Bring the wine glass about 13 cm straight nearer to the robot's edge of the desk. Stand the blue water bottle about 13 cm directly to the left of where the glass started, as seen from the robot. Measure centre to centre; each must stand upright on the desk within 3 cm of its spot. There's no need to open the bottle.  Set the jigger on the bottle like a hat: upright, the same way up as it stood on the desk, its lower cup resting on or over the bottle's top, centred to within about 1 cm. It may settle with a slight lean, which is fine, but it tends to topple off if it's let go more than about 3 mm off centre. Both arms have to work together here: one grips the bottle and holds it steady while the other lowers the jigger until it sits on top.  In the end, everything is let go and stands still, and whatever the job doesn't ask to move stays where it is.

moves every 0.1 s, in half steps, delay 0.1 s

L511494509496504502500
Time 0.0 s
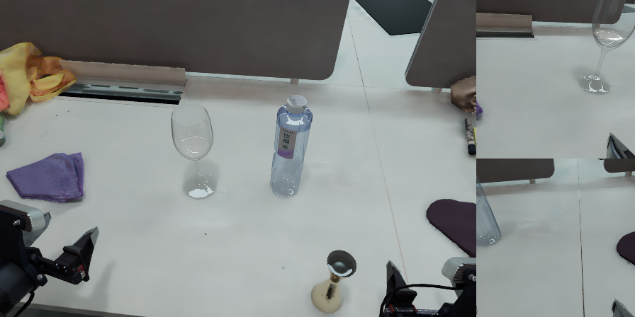C547 R569623314495523597599514502088 L438623330534521592594493467088

L522490520494506505500
L545470539493512511500
L558454554493514513500
L572444566494516515500
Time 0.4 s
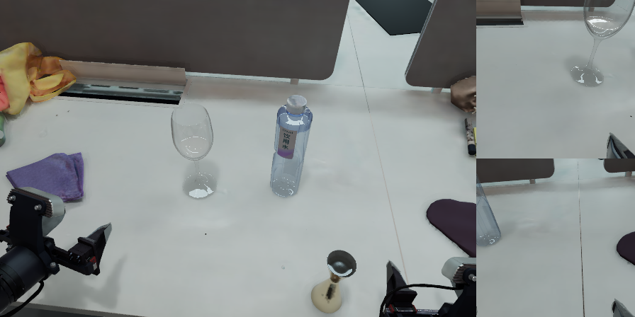C547 R569623314495523597599514502088 L445623334538532587592495462088

L576448570490518515500
L581452571487518513500
L580456569485518514500
L573466560485516512500
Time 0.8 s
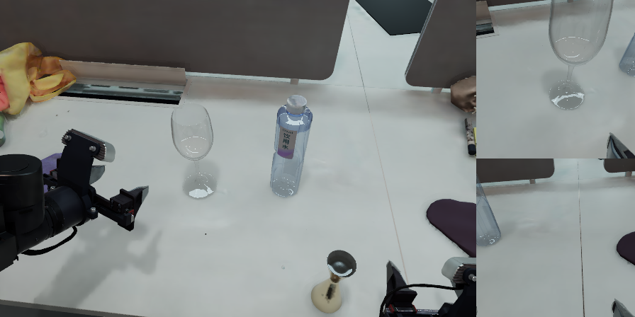C547 R569623314495523597599514502088 L460613348545544578587499451088

L566472553487514512500
L548482537489512507500
L533486524493508505500
L517494508494506503500
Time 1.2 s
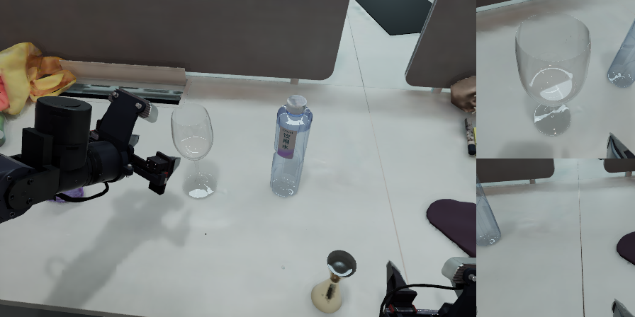C547 R569623314495523597599514502088 L471608358548552571583500444088

L508496501
L504498498
L502496498
L502496500
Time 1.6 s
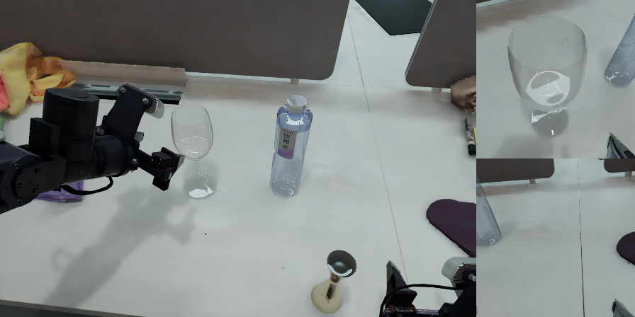C547 R569623314495523597599514502088 L472608359548554569582500443088

L502496500
L502496500
hold
hold
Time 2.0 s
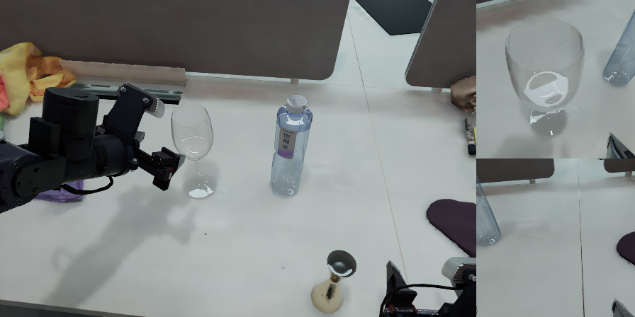C547 R569623314495523597599514502088 L473608358549554569582499442088

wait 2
L507502509
L514506521
L527512539
L534512552
L537512556
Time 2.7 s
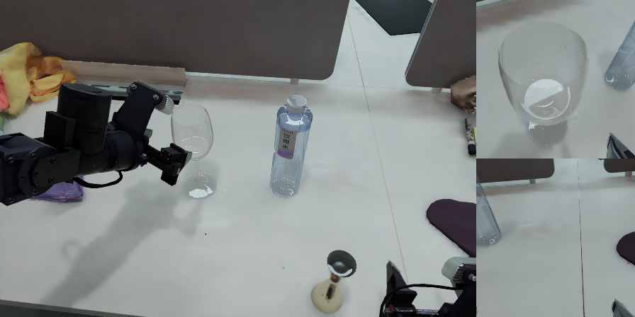C547 R569623314495523597599514502088 L476610363549555568581499442088

L532510555
L525506541
L519502530
L515500522
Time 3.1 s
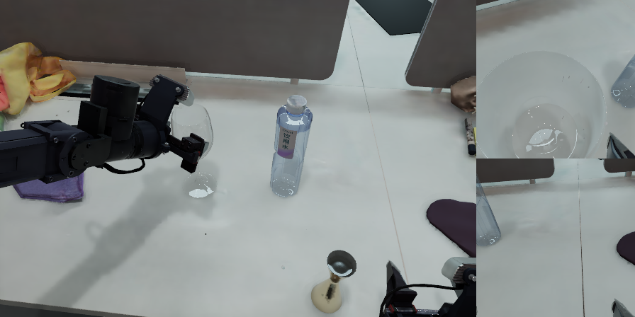C547 R569623314495523597599514502088 L482613372549555568581500441088

L510502519
L506500513502496500476
L503498508502496500476
L503496506502498498487
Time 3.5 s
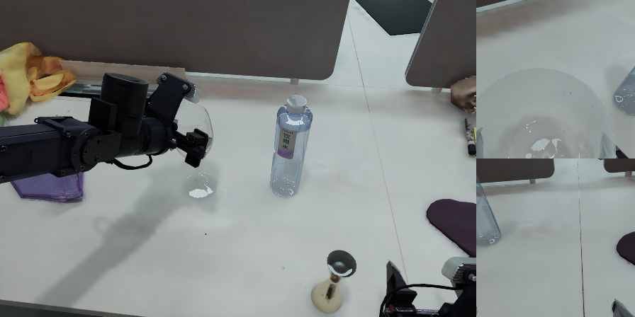C547 R569623314495523597599514502088 L484614374549555568581500442077

L501496506502498498490
L500496504502498498490
L500496504502498498490
L500496504
L500496504
hold
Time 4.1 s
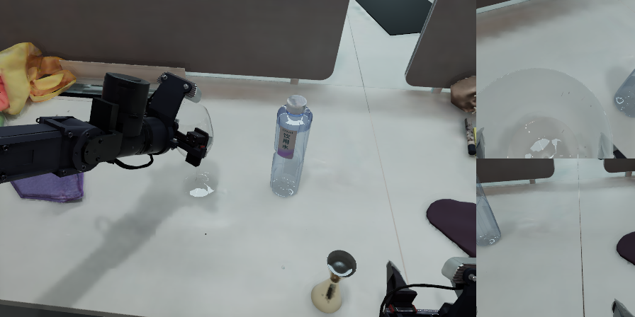C547 R569623314495523597599514502088 L484614375549555568582500442076

hold
hold
L500480500
L500464498
L497450472
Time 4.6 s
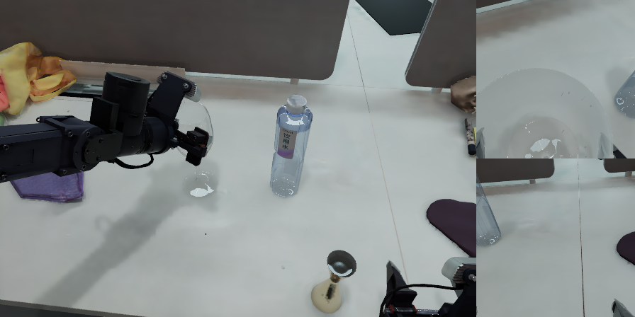C547 R569623314495523597599514502088 L484613375548555568582500443076

L494440444
L493460418
L489492405
L487510401
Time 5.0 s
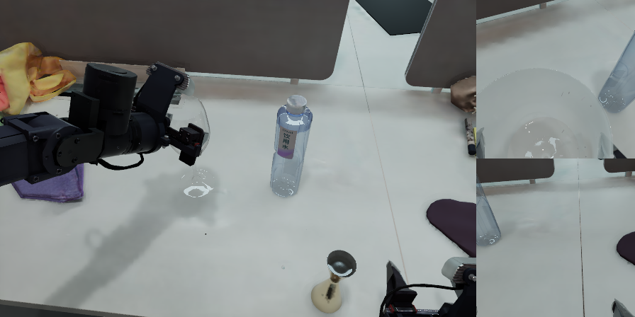C547 R569623314495523597599514502088 L483604364549553569582500442076

L487506403
L489512417
L488528431
L492536461
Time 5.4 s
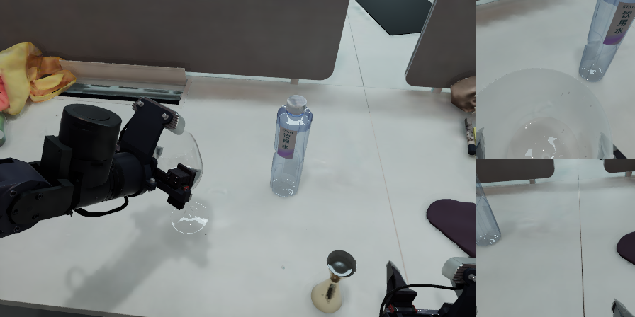C547 R569623314495523597599514502088 L481607346549554568581500441076

L496528486
L500514502
L500512504
L500506502
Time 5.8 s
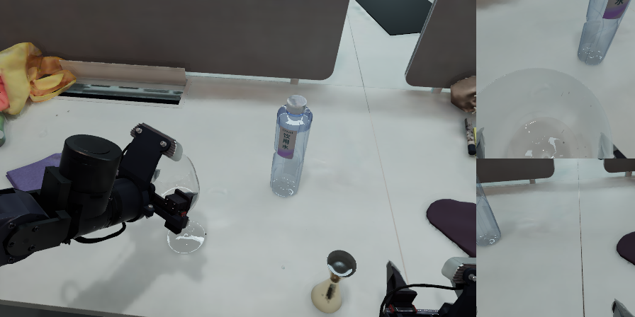C547 R569623314495523597599514502088 L480614342548555568582500442076

hold
hold
hold
L498502500500500502514
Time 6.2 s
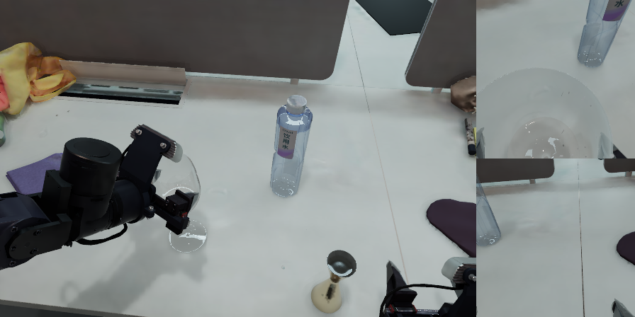C547 R569623314495523597599514502088 L480614343549553569582500442076

L498502500500500502513
L498502500500500502509
L498504498
L500504498
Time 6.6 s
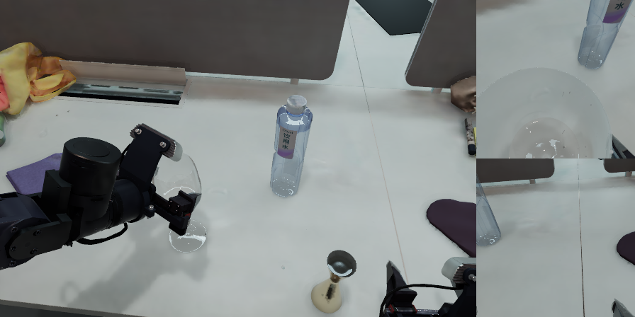C547 R569623314495523597599514502088 L480613343549553570582500442087

L500504498
L498488496
L495470493
L493430489
L490406485
L488390479
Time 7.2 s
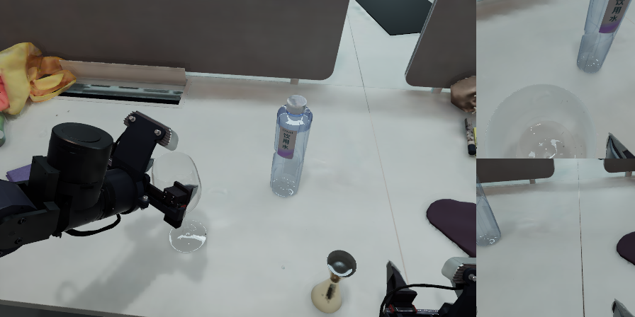C547 R569623314495523597599514502088 L479604342549553570582501442087

L483386476
L508392485502492500500
L532398496507486495500
L573444520517476492500
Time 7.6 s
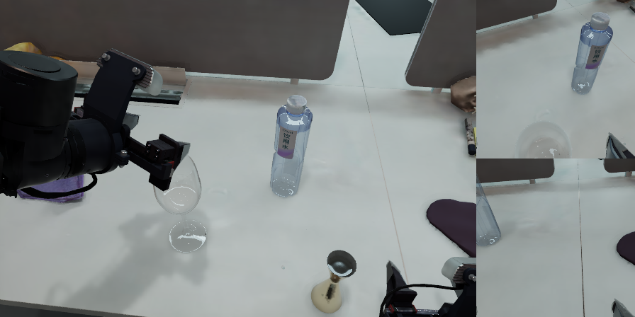C547 R569623314495523597599514502088 L480580339549549572582502444087

L599478539527468487500
L616498549532464484500
L617490553536462480500
L608504550534464478500
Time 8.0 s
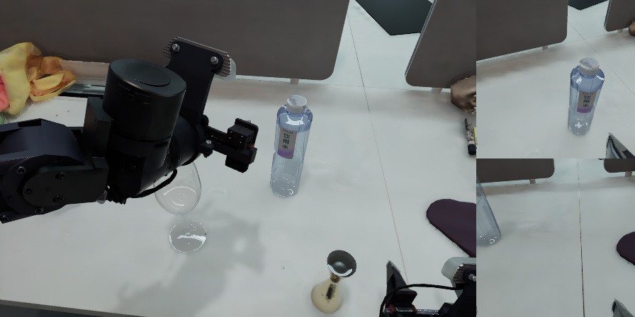C547 R569623314495523597599514502088 L501578346537534587591507459087

L602518547532468478500
L576558534522480485500
L553586522513488488500
L532592517507494493500
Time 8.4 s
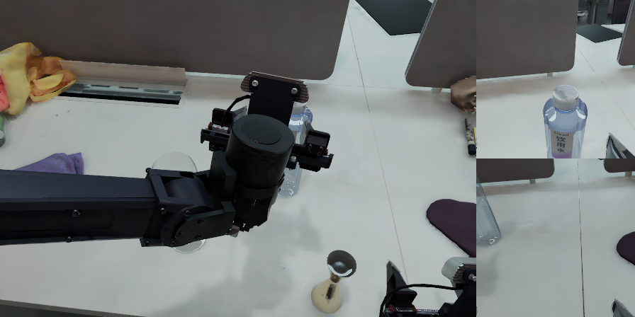C547 R569623314495523597599514502088 L519588353524517596597505475087

L527590511504498496500
L519564506
L513542505
L506516503
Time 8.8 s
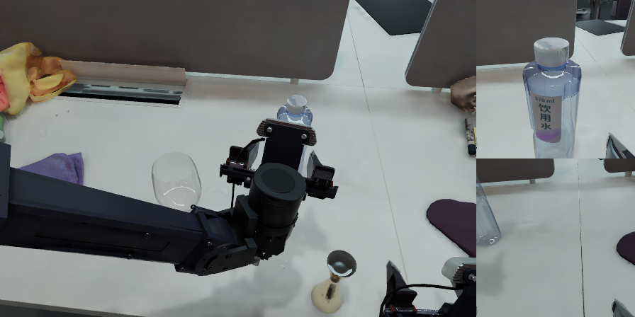C547 R569623314495523597599514502088 L524605355523515596597504476087

L502504502
hold
hold
hold
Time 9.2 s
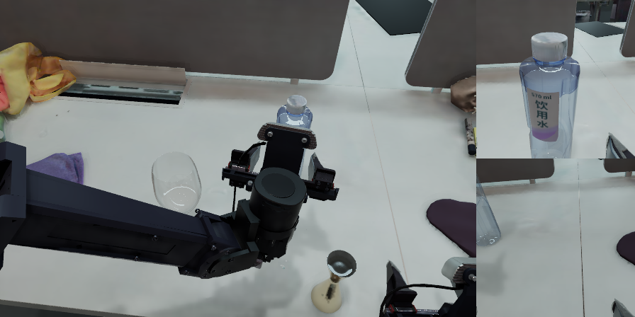C547 R569623314495523597599514502088 L524606356523514596597503477087

hold
L504504516
L508504533
L516502557500502498496
L522500572
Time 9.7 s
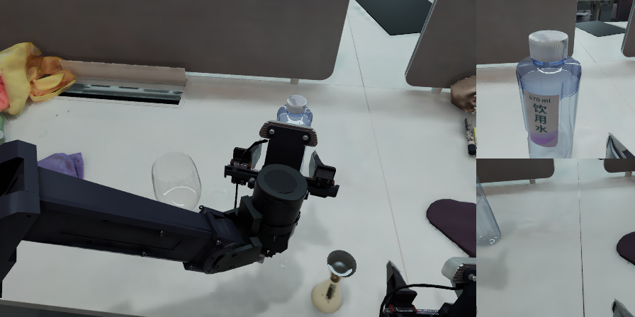C547 R569623314495523597599514502088 L525607359523514596597503477086

L521502562
L518504548
L518502530
L513500523
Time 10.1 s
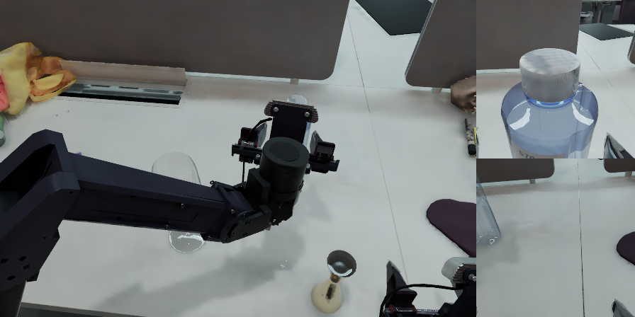C547 R569623314495523597599514502088 L528608371522514597597502477084

L508500513500502502460
L505498506500502502460
L504484502500500502473
L500472502500498502482
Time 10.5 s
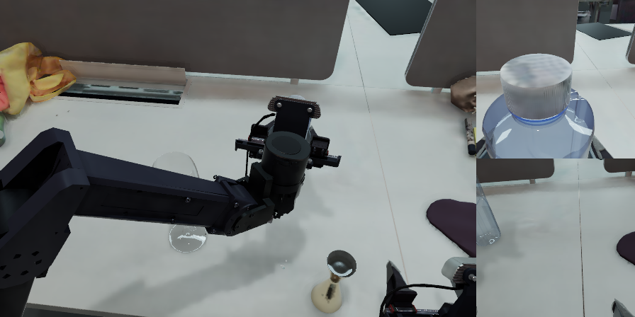C547 R569623314495523597599514502088 L529608374524514596597502476061

L500446502500498500483
L498420500502498498483
L496392500504498496490
L496362500509498489490
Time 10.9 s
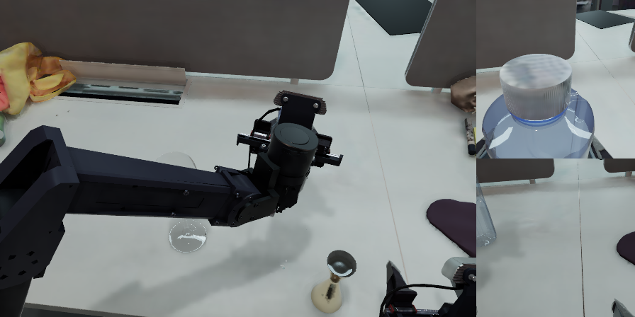C547 R569623314495523597599514502088 L530607374523521595596509475061

L496358500512498483490
L496376498512498481490
L496414498510498483490
L496438498509498487490
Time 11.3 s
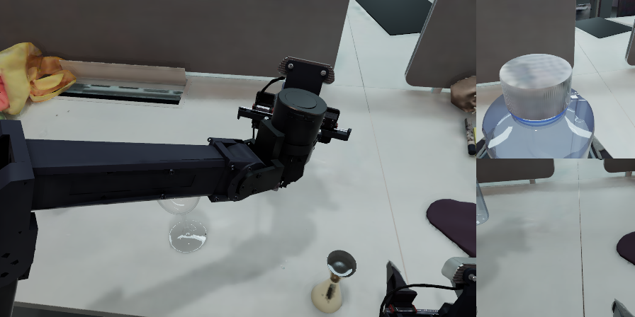C547 R569623314495523597599514502088 L530594374523520595596508475060

L496440498508498485490
L496438498510498483490
L496434498510496483490
L496434498512496481490
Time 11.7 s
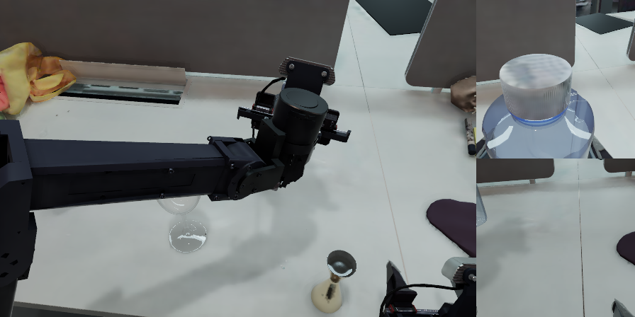C547 R569623314495523597599514502088 L530595374523521595596510475060

L496442498510498483490
L496460500507498489490
L498482502
hold
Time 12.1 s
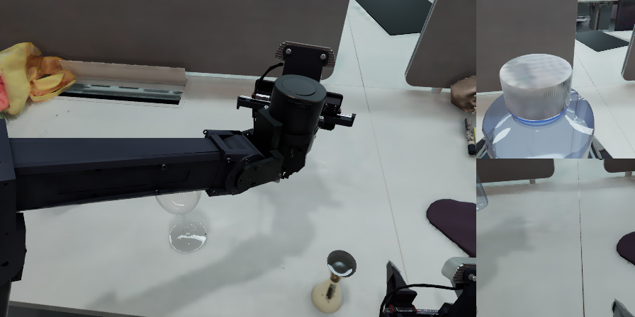C547 R569623314495523597599514502088 L530587374523515596597504476060

hold
hold
L489498507500504500490
L477492513500508500490
L454480523500514500490
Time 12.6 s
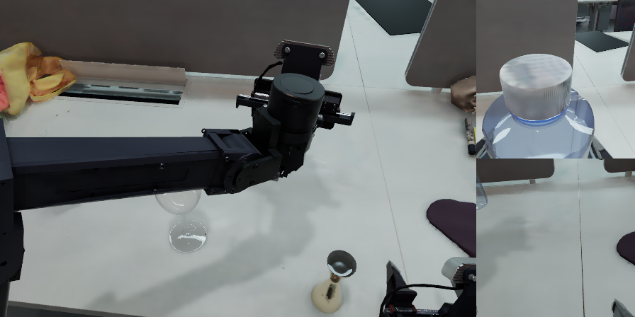C547 R569623314495523597599514502088 L529587374524515596597503475060

L436468535500516500490
L414460544500522500490
L404460543500528502490
L399470532498534502490
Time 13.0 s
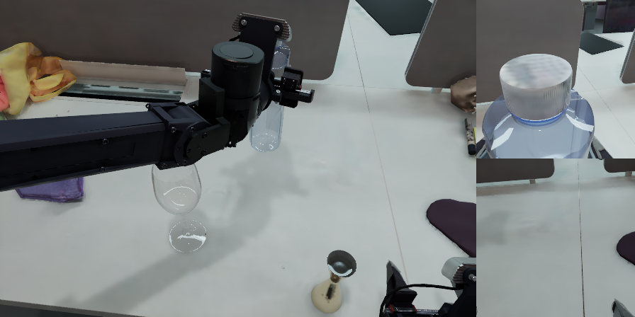C547 R569623314495523597599514502088 L515580382534516593594501465060

L396478522498538502490
L398488504498544502490
L400494491498546502490
L399502481500546502490
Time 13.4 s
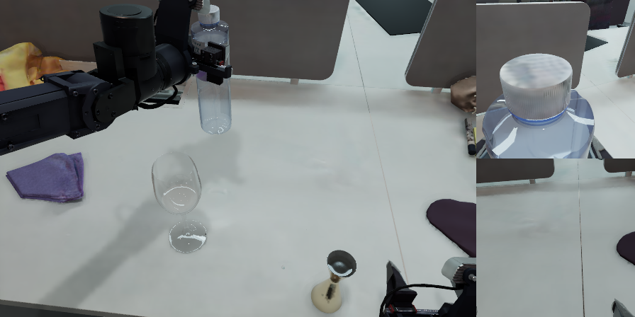C547 R569623314495523597599514502088 L490575388551518584585500448060

L399506475500546502490
L402524469500544500490
L405540464500542500490
L425568460500534500490
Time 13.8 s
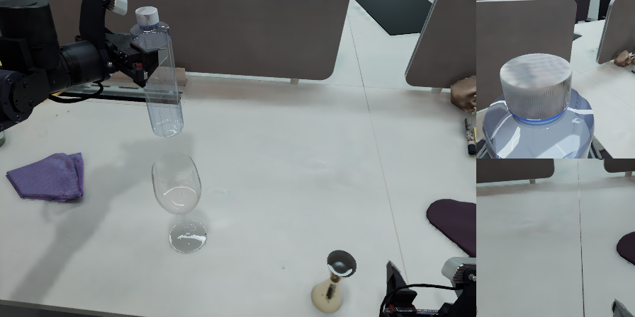C547 R569623314495523597599514502088 L467577385568518571572498431060

L437586459500528500490
R491502495498486496495 L460596462500522500490
R481506490497474494495 L472598467502518498490
R468508485495462493493 L492586479502514498490
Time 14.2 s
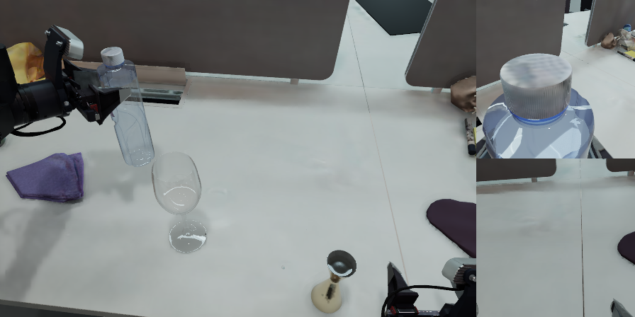C547 R569623313492524597599513505085 L453592379575518564565497424060

R464504484497458490495 L504576485500512498490
R464504484497456490492 L511552489502510498490
R464502482499454490494 L511538489502510498490
R464500482499454490493 L511534489500510498490
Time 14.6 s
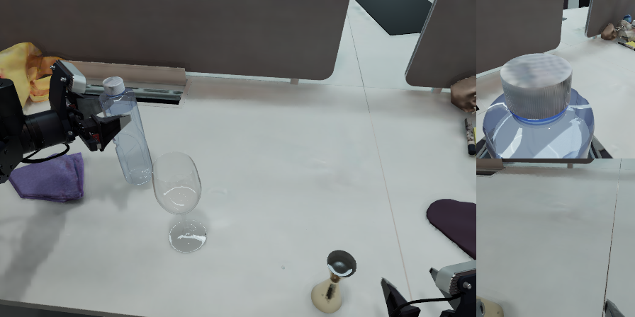C547 R564626310470529591595510528076 L451603378576517563564498423060

R464498482501454490500 L511536489498510498490
R466502482501456490495 L511538489496510498490
R466504482501456490500 L511538487496510498490
R466504480499456490495 L511528487496510498490
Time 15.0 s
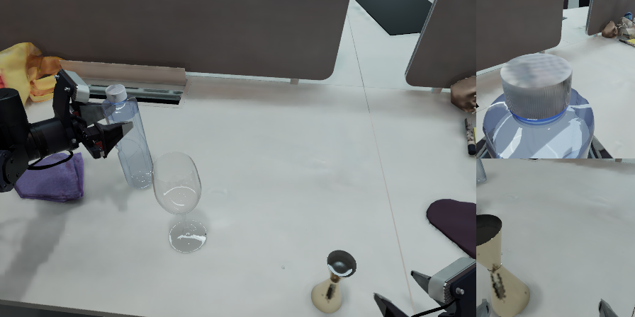C547 R559627307449533579585507552069 L451608378576516563564499423060

R467502480499456490500 L511520487496510498490
R469502479501458492500 L511518487494510499490
R469502479501462494500 L511518487494510499490
R478500484502476498500 L509520487494510499490
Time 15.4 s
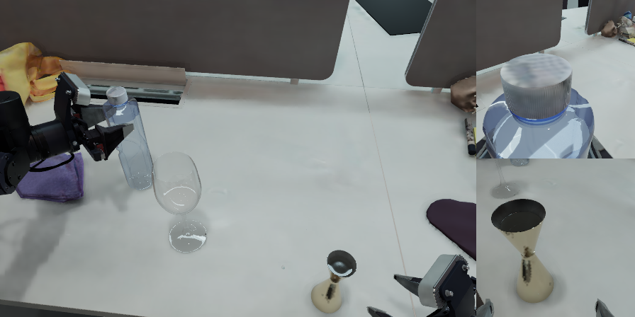C547 R554628304433539564570504571065 L451608378576516563564500423060

R487496489504488500500 L509520487494510497490
R491492495502494504500 L507518489494506497490
R494492497 L507516491492504497490
R494492497 L505516493492502499490
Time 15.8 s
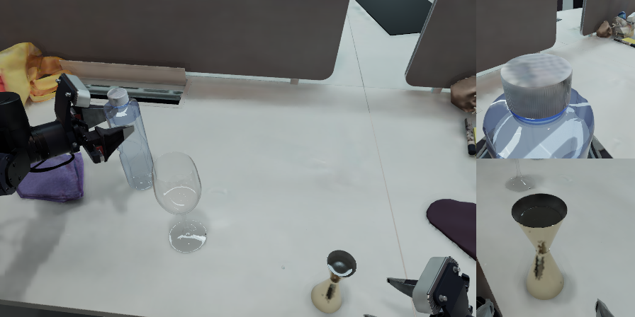C547 R553629303430541559565502576065 L452608378578515561562501421060

R494492497 L503514494492502499490
R496494498 L504514496492502499490
R498496500 L504514496492502499490
L504512496492502499490
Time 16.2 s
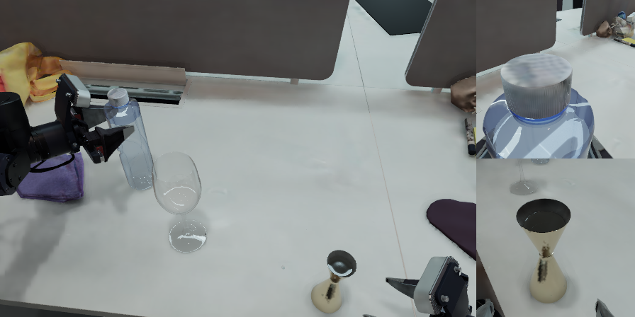C547 R552628302429539558564503577065 L452608378578515561562501421060

L504512496492502499490
L504512496494502499490
L502512496494502499490
L502510496494502499490
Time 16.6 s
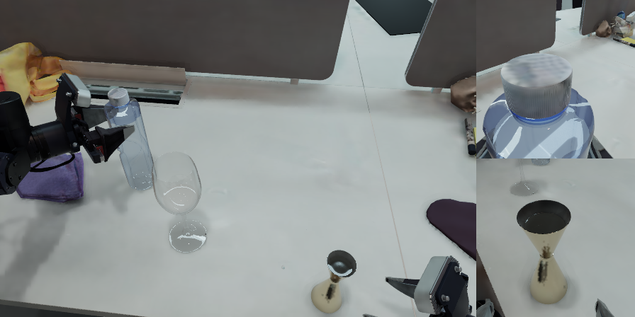C547 R552628302428539558564503577065 L452608378578515561561501421060

L502510496
L502510498
L500508498
L500508498
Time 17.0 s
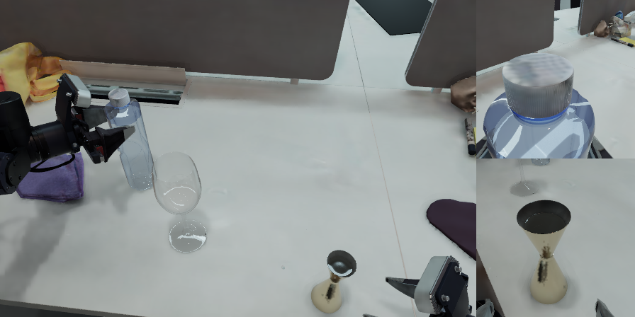C547 R552628302428539558564503577065 L452608377579515560560501420060

R487506510502494502493 L500508498
R474512519505490506493 L500506498
R461520533507484509488 L500506500
R455522543509482511491 L500506500
R459516543511484511490 L500506498
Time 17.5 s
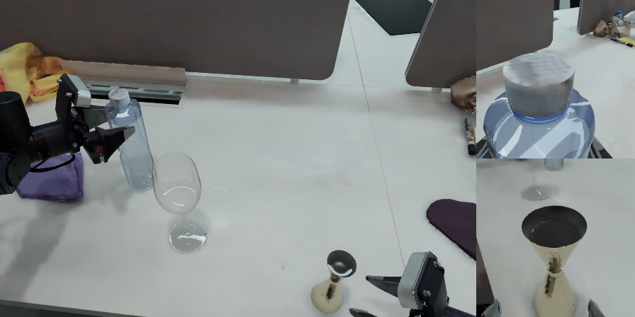C547 R546631306421534551556504583053 L452608377579515560560500420060

R466510540513488509494 L500506498
R475506529511490507494 L500506500
R482504522509492505500 L500506500
R489500513506496503464 L500506500
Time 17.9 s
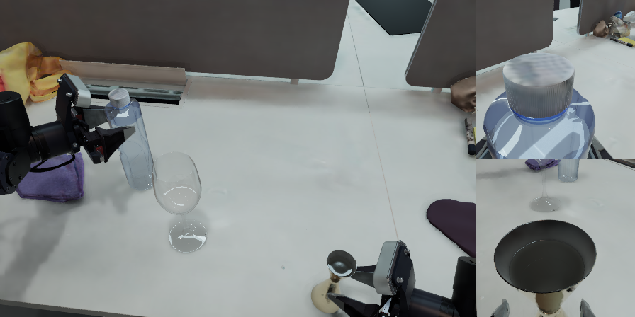C547 R539634311415527545548504588044 L452608377579515560560500420060

R495498509504500500465 L500506500
R500498504502502500480 L500506500
R502500502500502500492 L498506500
R502500504502502498492 L500506500
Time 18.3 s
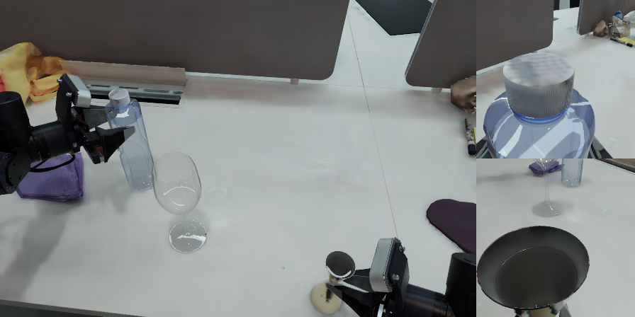C547 R538634312414525544546503589018 L452608377579515560560500420060

R500500502502502498492 L500506500
L500506500
L500506500
L500506500
L500506500
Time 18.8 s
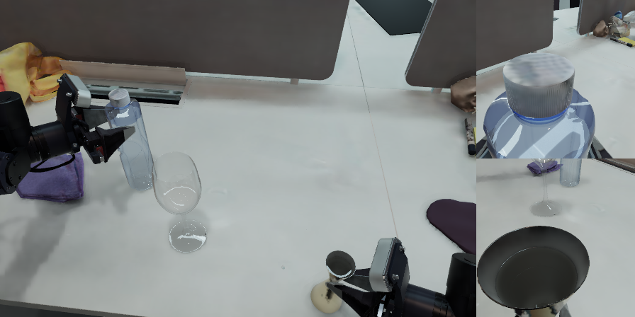C547 R538634313414526545547502588018 L452608377579515560560500420060

L500506500
L500506500
R500484500 L498506500
R498466502 L500506500
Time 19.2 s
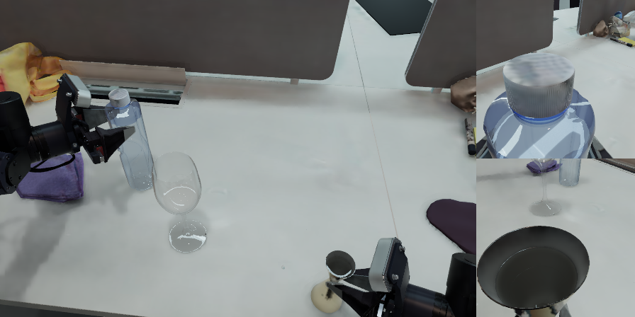C547 R538634313414526545547502588018 L452608377579515560560500420060

R496436502 L500506500
R496416502 L498506500
R489394505494500503490 L500506500
R481384508490502503490 L500506500
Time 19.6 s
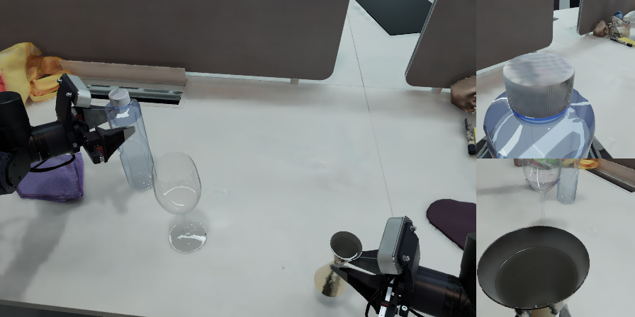C547 R538620314414525545547499588018 L452608377579515559560500420060

R466384520492506503490 L500506500
R453390531492508501490 L498506500
R439404549494514503490 L498506500
R428414560496516502490 L500506500
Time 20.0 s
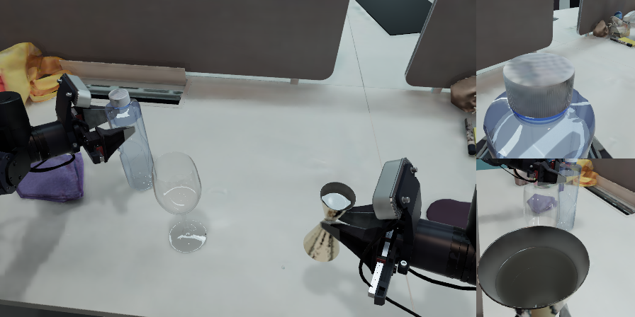C547 R530597318415525546547500588018 L452608377579515559560500420060

R418430574496520502490 L500506500
R410434581500522502490 L498506500
R409438583502524504490 L498506500
R409438583504524504490 L500506500
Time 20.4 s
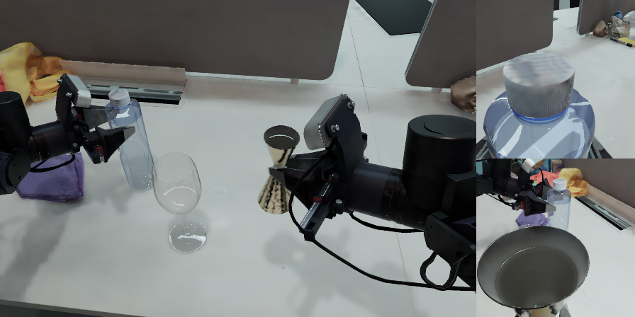C547 R512586331419527552555503584018 L452608377579515559560500420060

R409436583504522504490 L500506500
R409436581504522504490 L498506500
R408440579504520504490 L500506500
R408446579504520502490 L500506500
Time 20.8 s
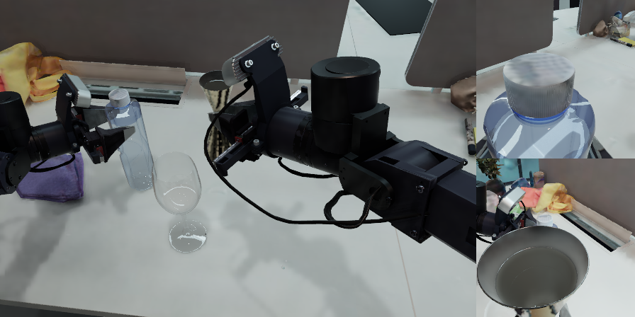C547 R492575346425525561564502577018 L452608377579515559560500420060

R407454581502518502490 L498506500
R404458579502516502490 L498506500
R402472579502512502490 L500506500
R402482577502510500490 L500506500
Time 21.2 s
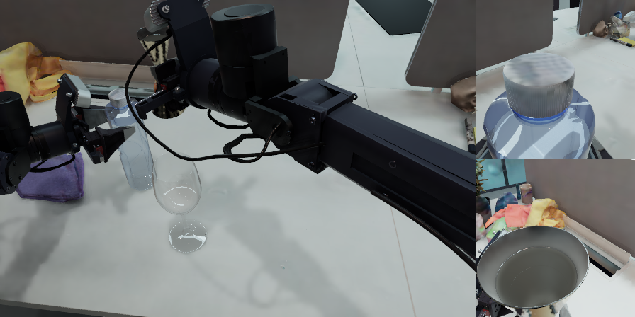C547 R471568361430524567570501572018 L452608377579515559560500420060

R415494570500506500490 L498506500
R426502559 L498506500
R449506544 L500506500
R463510530 L498506500
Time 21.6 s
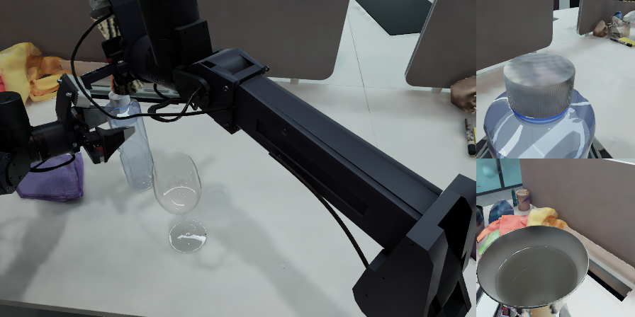C547 R454569374431524569571501571018 L452608377579515559560500420060

R476512521 L498506500
R486514516 L500506500
R495504509 L500506500
R501490506 L498506500
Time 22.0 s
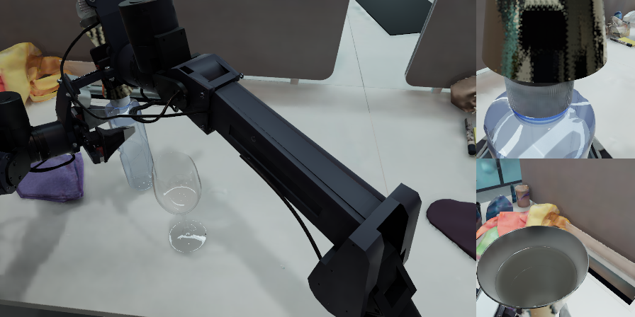C547 R448575377432526568571501570018 L452608377579515559560500420060

R504478504504504504490 L498506500
R504480502504504504490 L500506500
R504486502 L500506500
R502488502 L498506500
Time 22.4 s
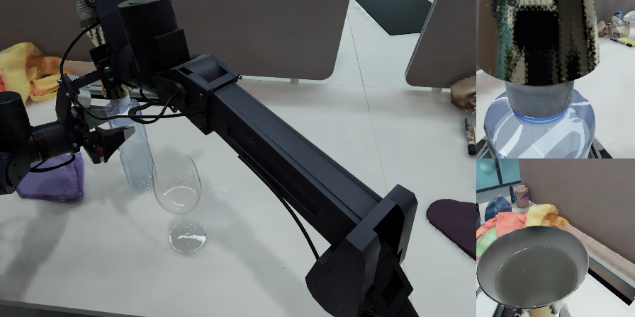C547 R448574378432525569571501570018 L452608377579515559560500420060

R502484502 L498506500
R502484500 L500506500
R502492500 L500506500
L498506500
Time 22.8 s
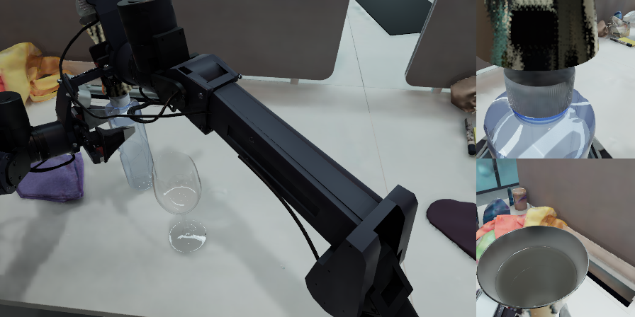C547 R448573378433524570572501569018 L452608377579515559560500420060

L498506500
R502494500 L500506500
R502494500 L498506500
R500498498 L498506500
R498504498500500500490 L498506500
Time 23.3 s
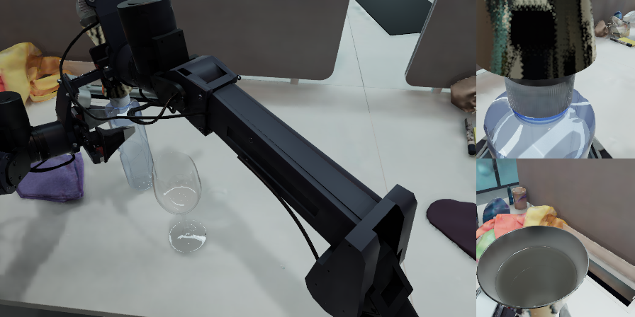C547 R448574378433524570572501569018 L452608377579515559560500420060

R498506498 L500506500
R498508500498500496490 L500506500
R498510500 L498506500
R498518502496500496490 L498506500
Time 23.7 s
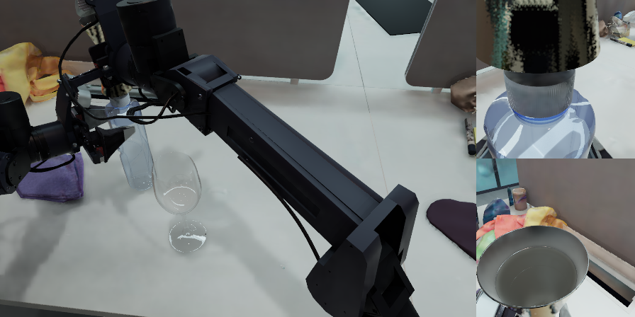C547 R448572378433524570572501569018 L452608377579515559560500420060

R494536503493498495490 L498506500
R494538503495498494490 L500506500
R496542502496500496490 L500506500
R498538502 L498506500
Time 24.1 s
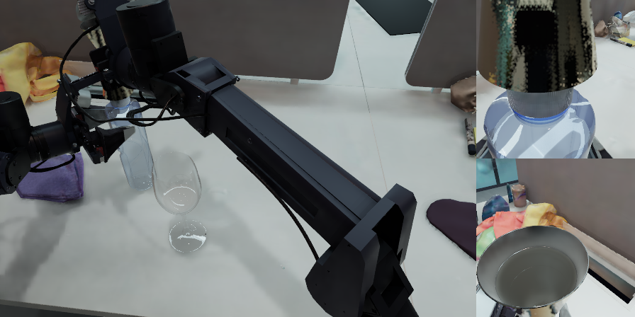C547 R448577378433527570572501569018 L452608377579515559560500420060

R500516500 L498506500
R500506502 L498506500
R500506502 L498506500
R500506502 L498506500
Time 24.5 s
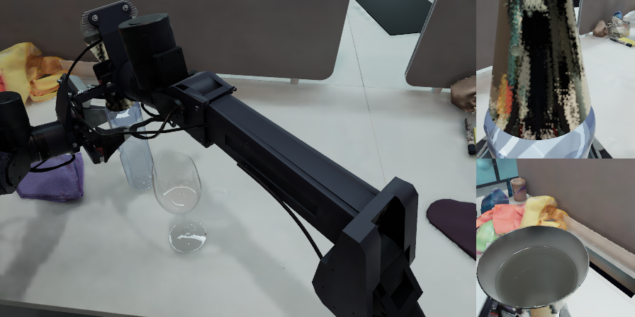C547 R448581378433527570572501569018 L452608377579515559560500420060

R500504500 L498506500
R500506500 L500506500
R500506500 L500506500
R500506502 L498506500
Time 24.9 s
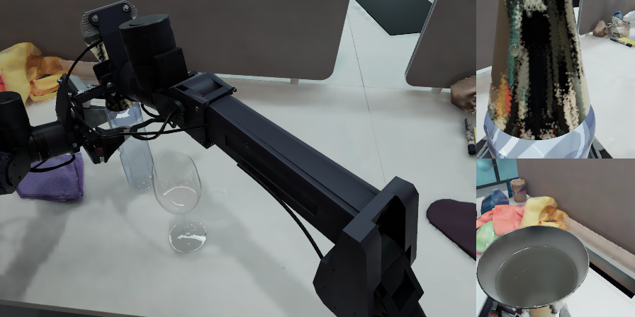C547 R448581378433526570572501569018 L452608377579515559560500420060

R500504500 L498506500
R500504500 L498506500
R500504502 L498506500
R500504500 L498506500
L498506500
R500504500 L498506500
L498506500
L500506500
L500506500
R500502500500500498536 L498506500
R500502500500500498536 L498506500
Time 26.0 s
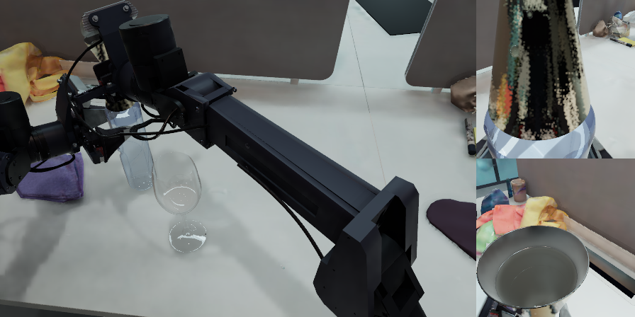C547 R448581378433527570572501569022 L452608377579515559560500420060

R500502500500500498526 L500506500
R500504502500500498507 L500506500
L498506500
R500504502 L498506500
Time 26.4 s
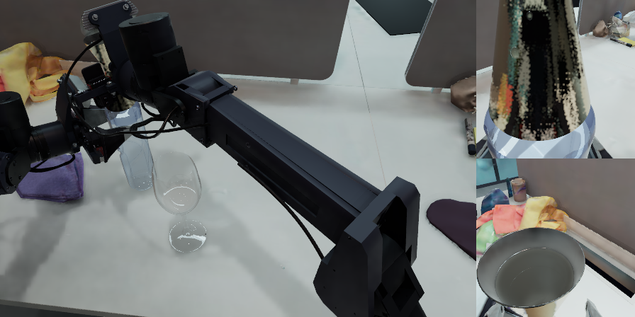C547 R448580378433527570572501569052 L452608377579515559560500420060

R500506500 L500506500
R507504491 L498506500498498500514
R514502482 L498506500
R531486468 L498504502500498500509
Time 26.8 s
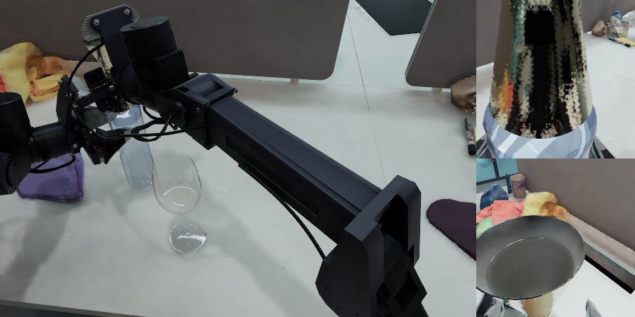C547 R449583377434530569572501569052 L453611376580517558559495420067

R541464457507500505500 L493476513517496504500
R554456442507500507500 L485470508519494504516
R563460431507500507500 L476474499515496504516
R561466433505500506500 L460476482510496503509
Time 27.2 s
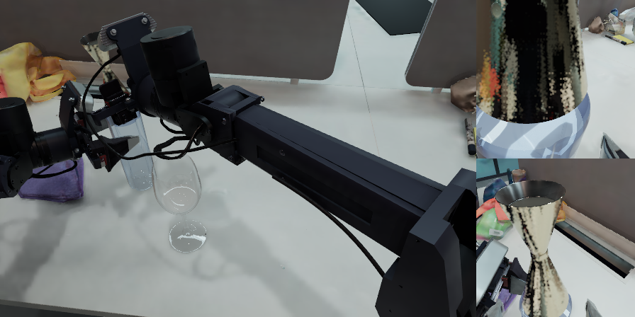C547 R458582368434530569572501569052 L453611375580517557559494419083

R556468439505500506500 L446482472506496503500
R541476455 L439482463
R529484469 L437482457
R512490485 L448484464
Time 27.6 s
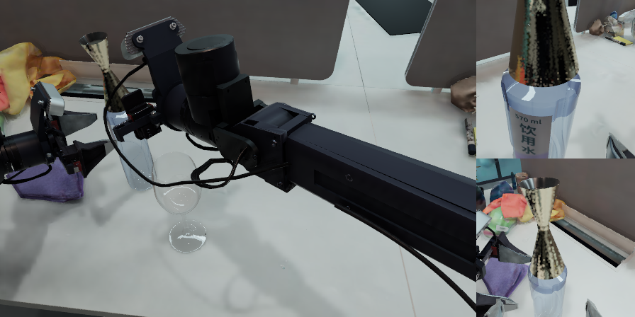C547 R468577357433528569572501569052 L443608369579516559560496420087

R505492493 L463490474
R502492496 L481496488
R502492496 L492498497
R500490496 L494496503
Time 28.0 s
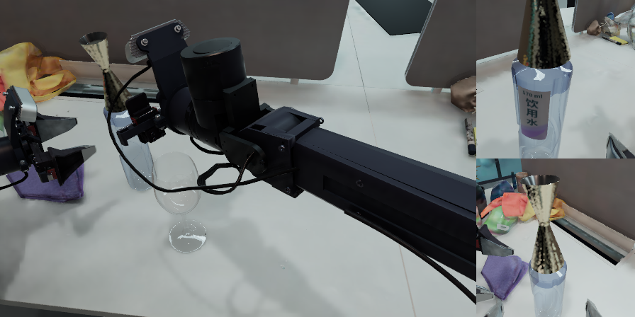C547 R469578356433528569572501569052 L438606364580516558559496420087

R500490498 L492496503
R500492498 L494498503
R502496500 L496498504
L498498504
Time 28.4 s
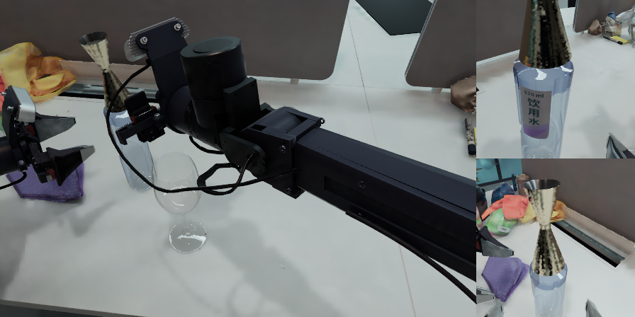C547 R469576356433527569572501569052 L437606364579516559560497420087

hold
hold
hold
hold
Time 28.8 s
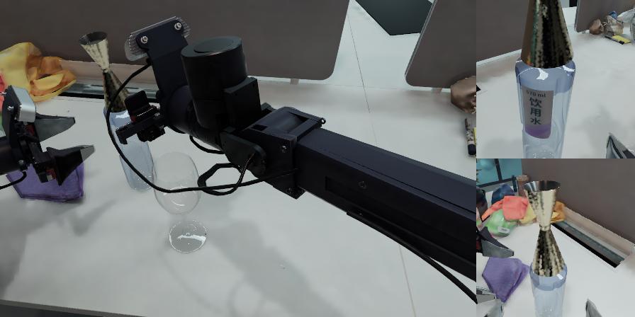C547 R469576356433526569572501569052 L437606365579516559560497420087

hold
hold
hold
hold
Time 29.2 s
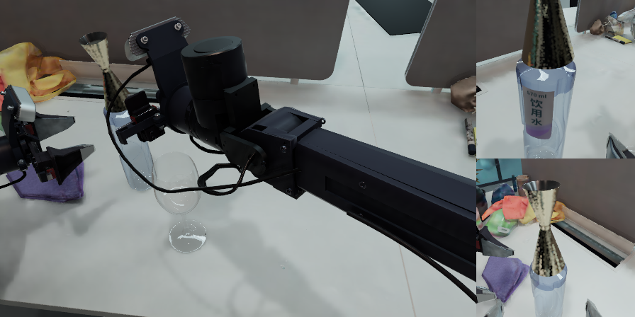C547 R469576356433526569572501569052 L437606365579516560561498420087

hold
hold
hold
hold
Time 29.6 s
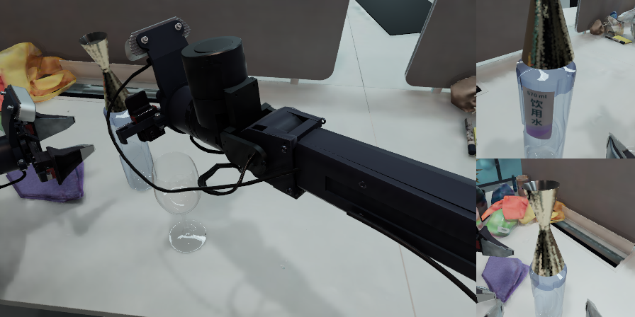C547 R469576356433526569572501569052 L437606365579516560561498420087

hold
hold
hold
hold
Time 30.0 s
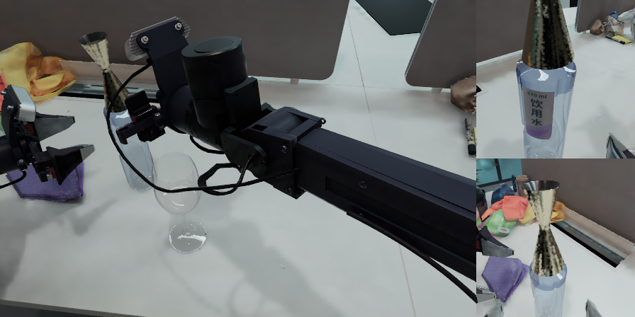C547 R469576356433526569572501569052 L437606365579516560561498420087

done
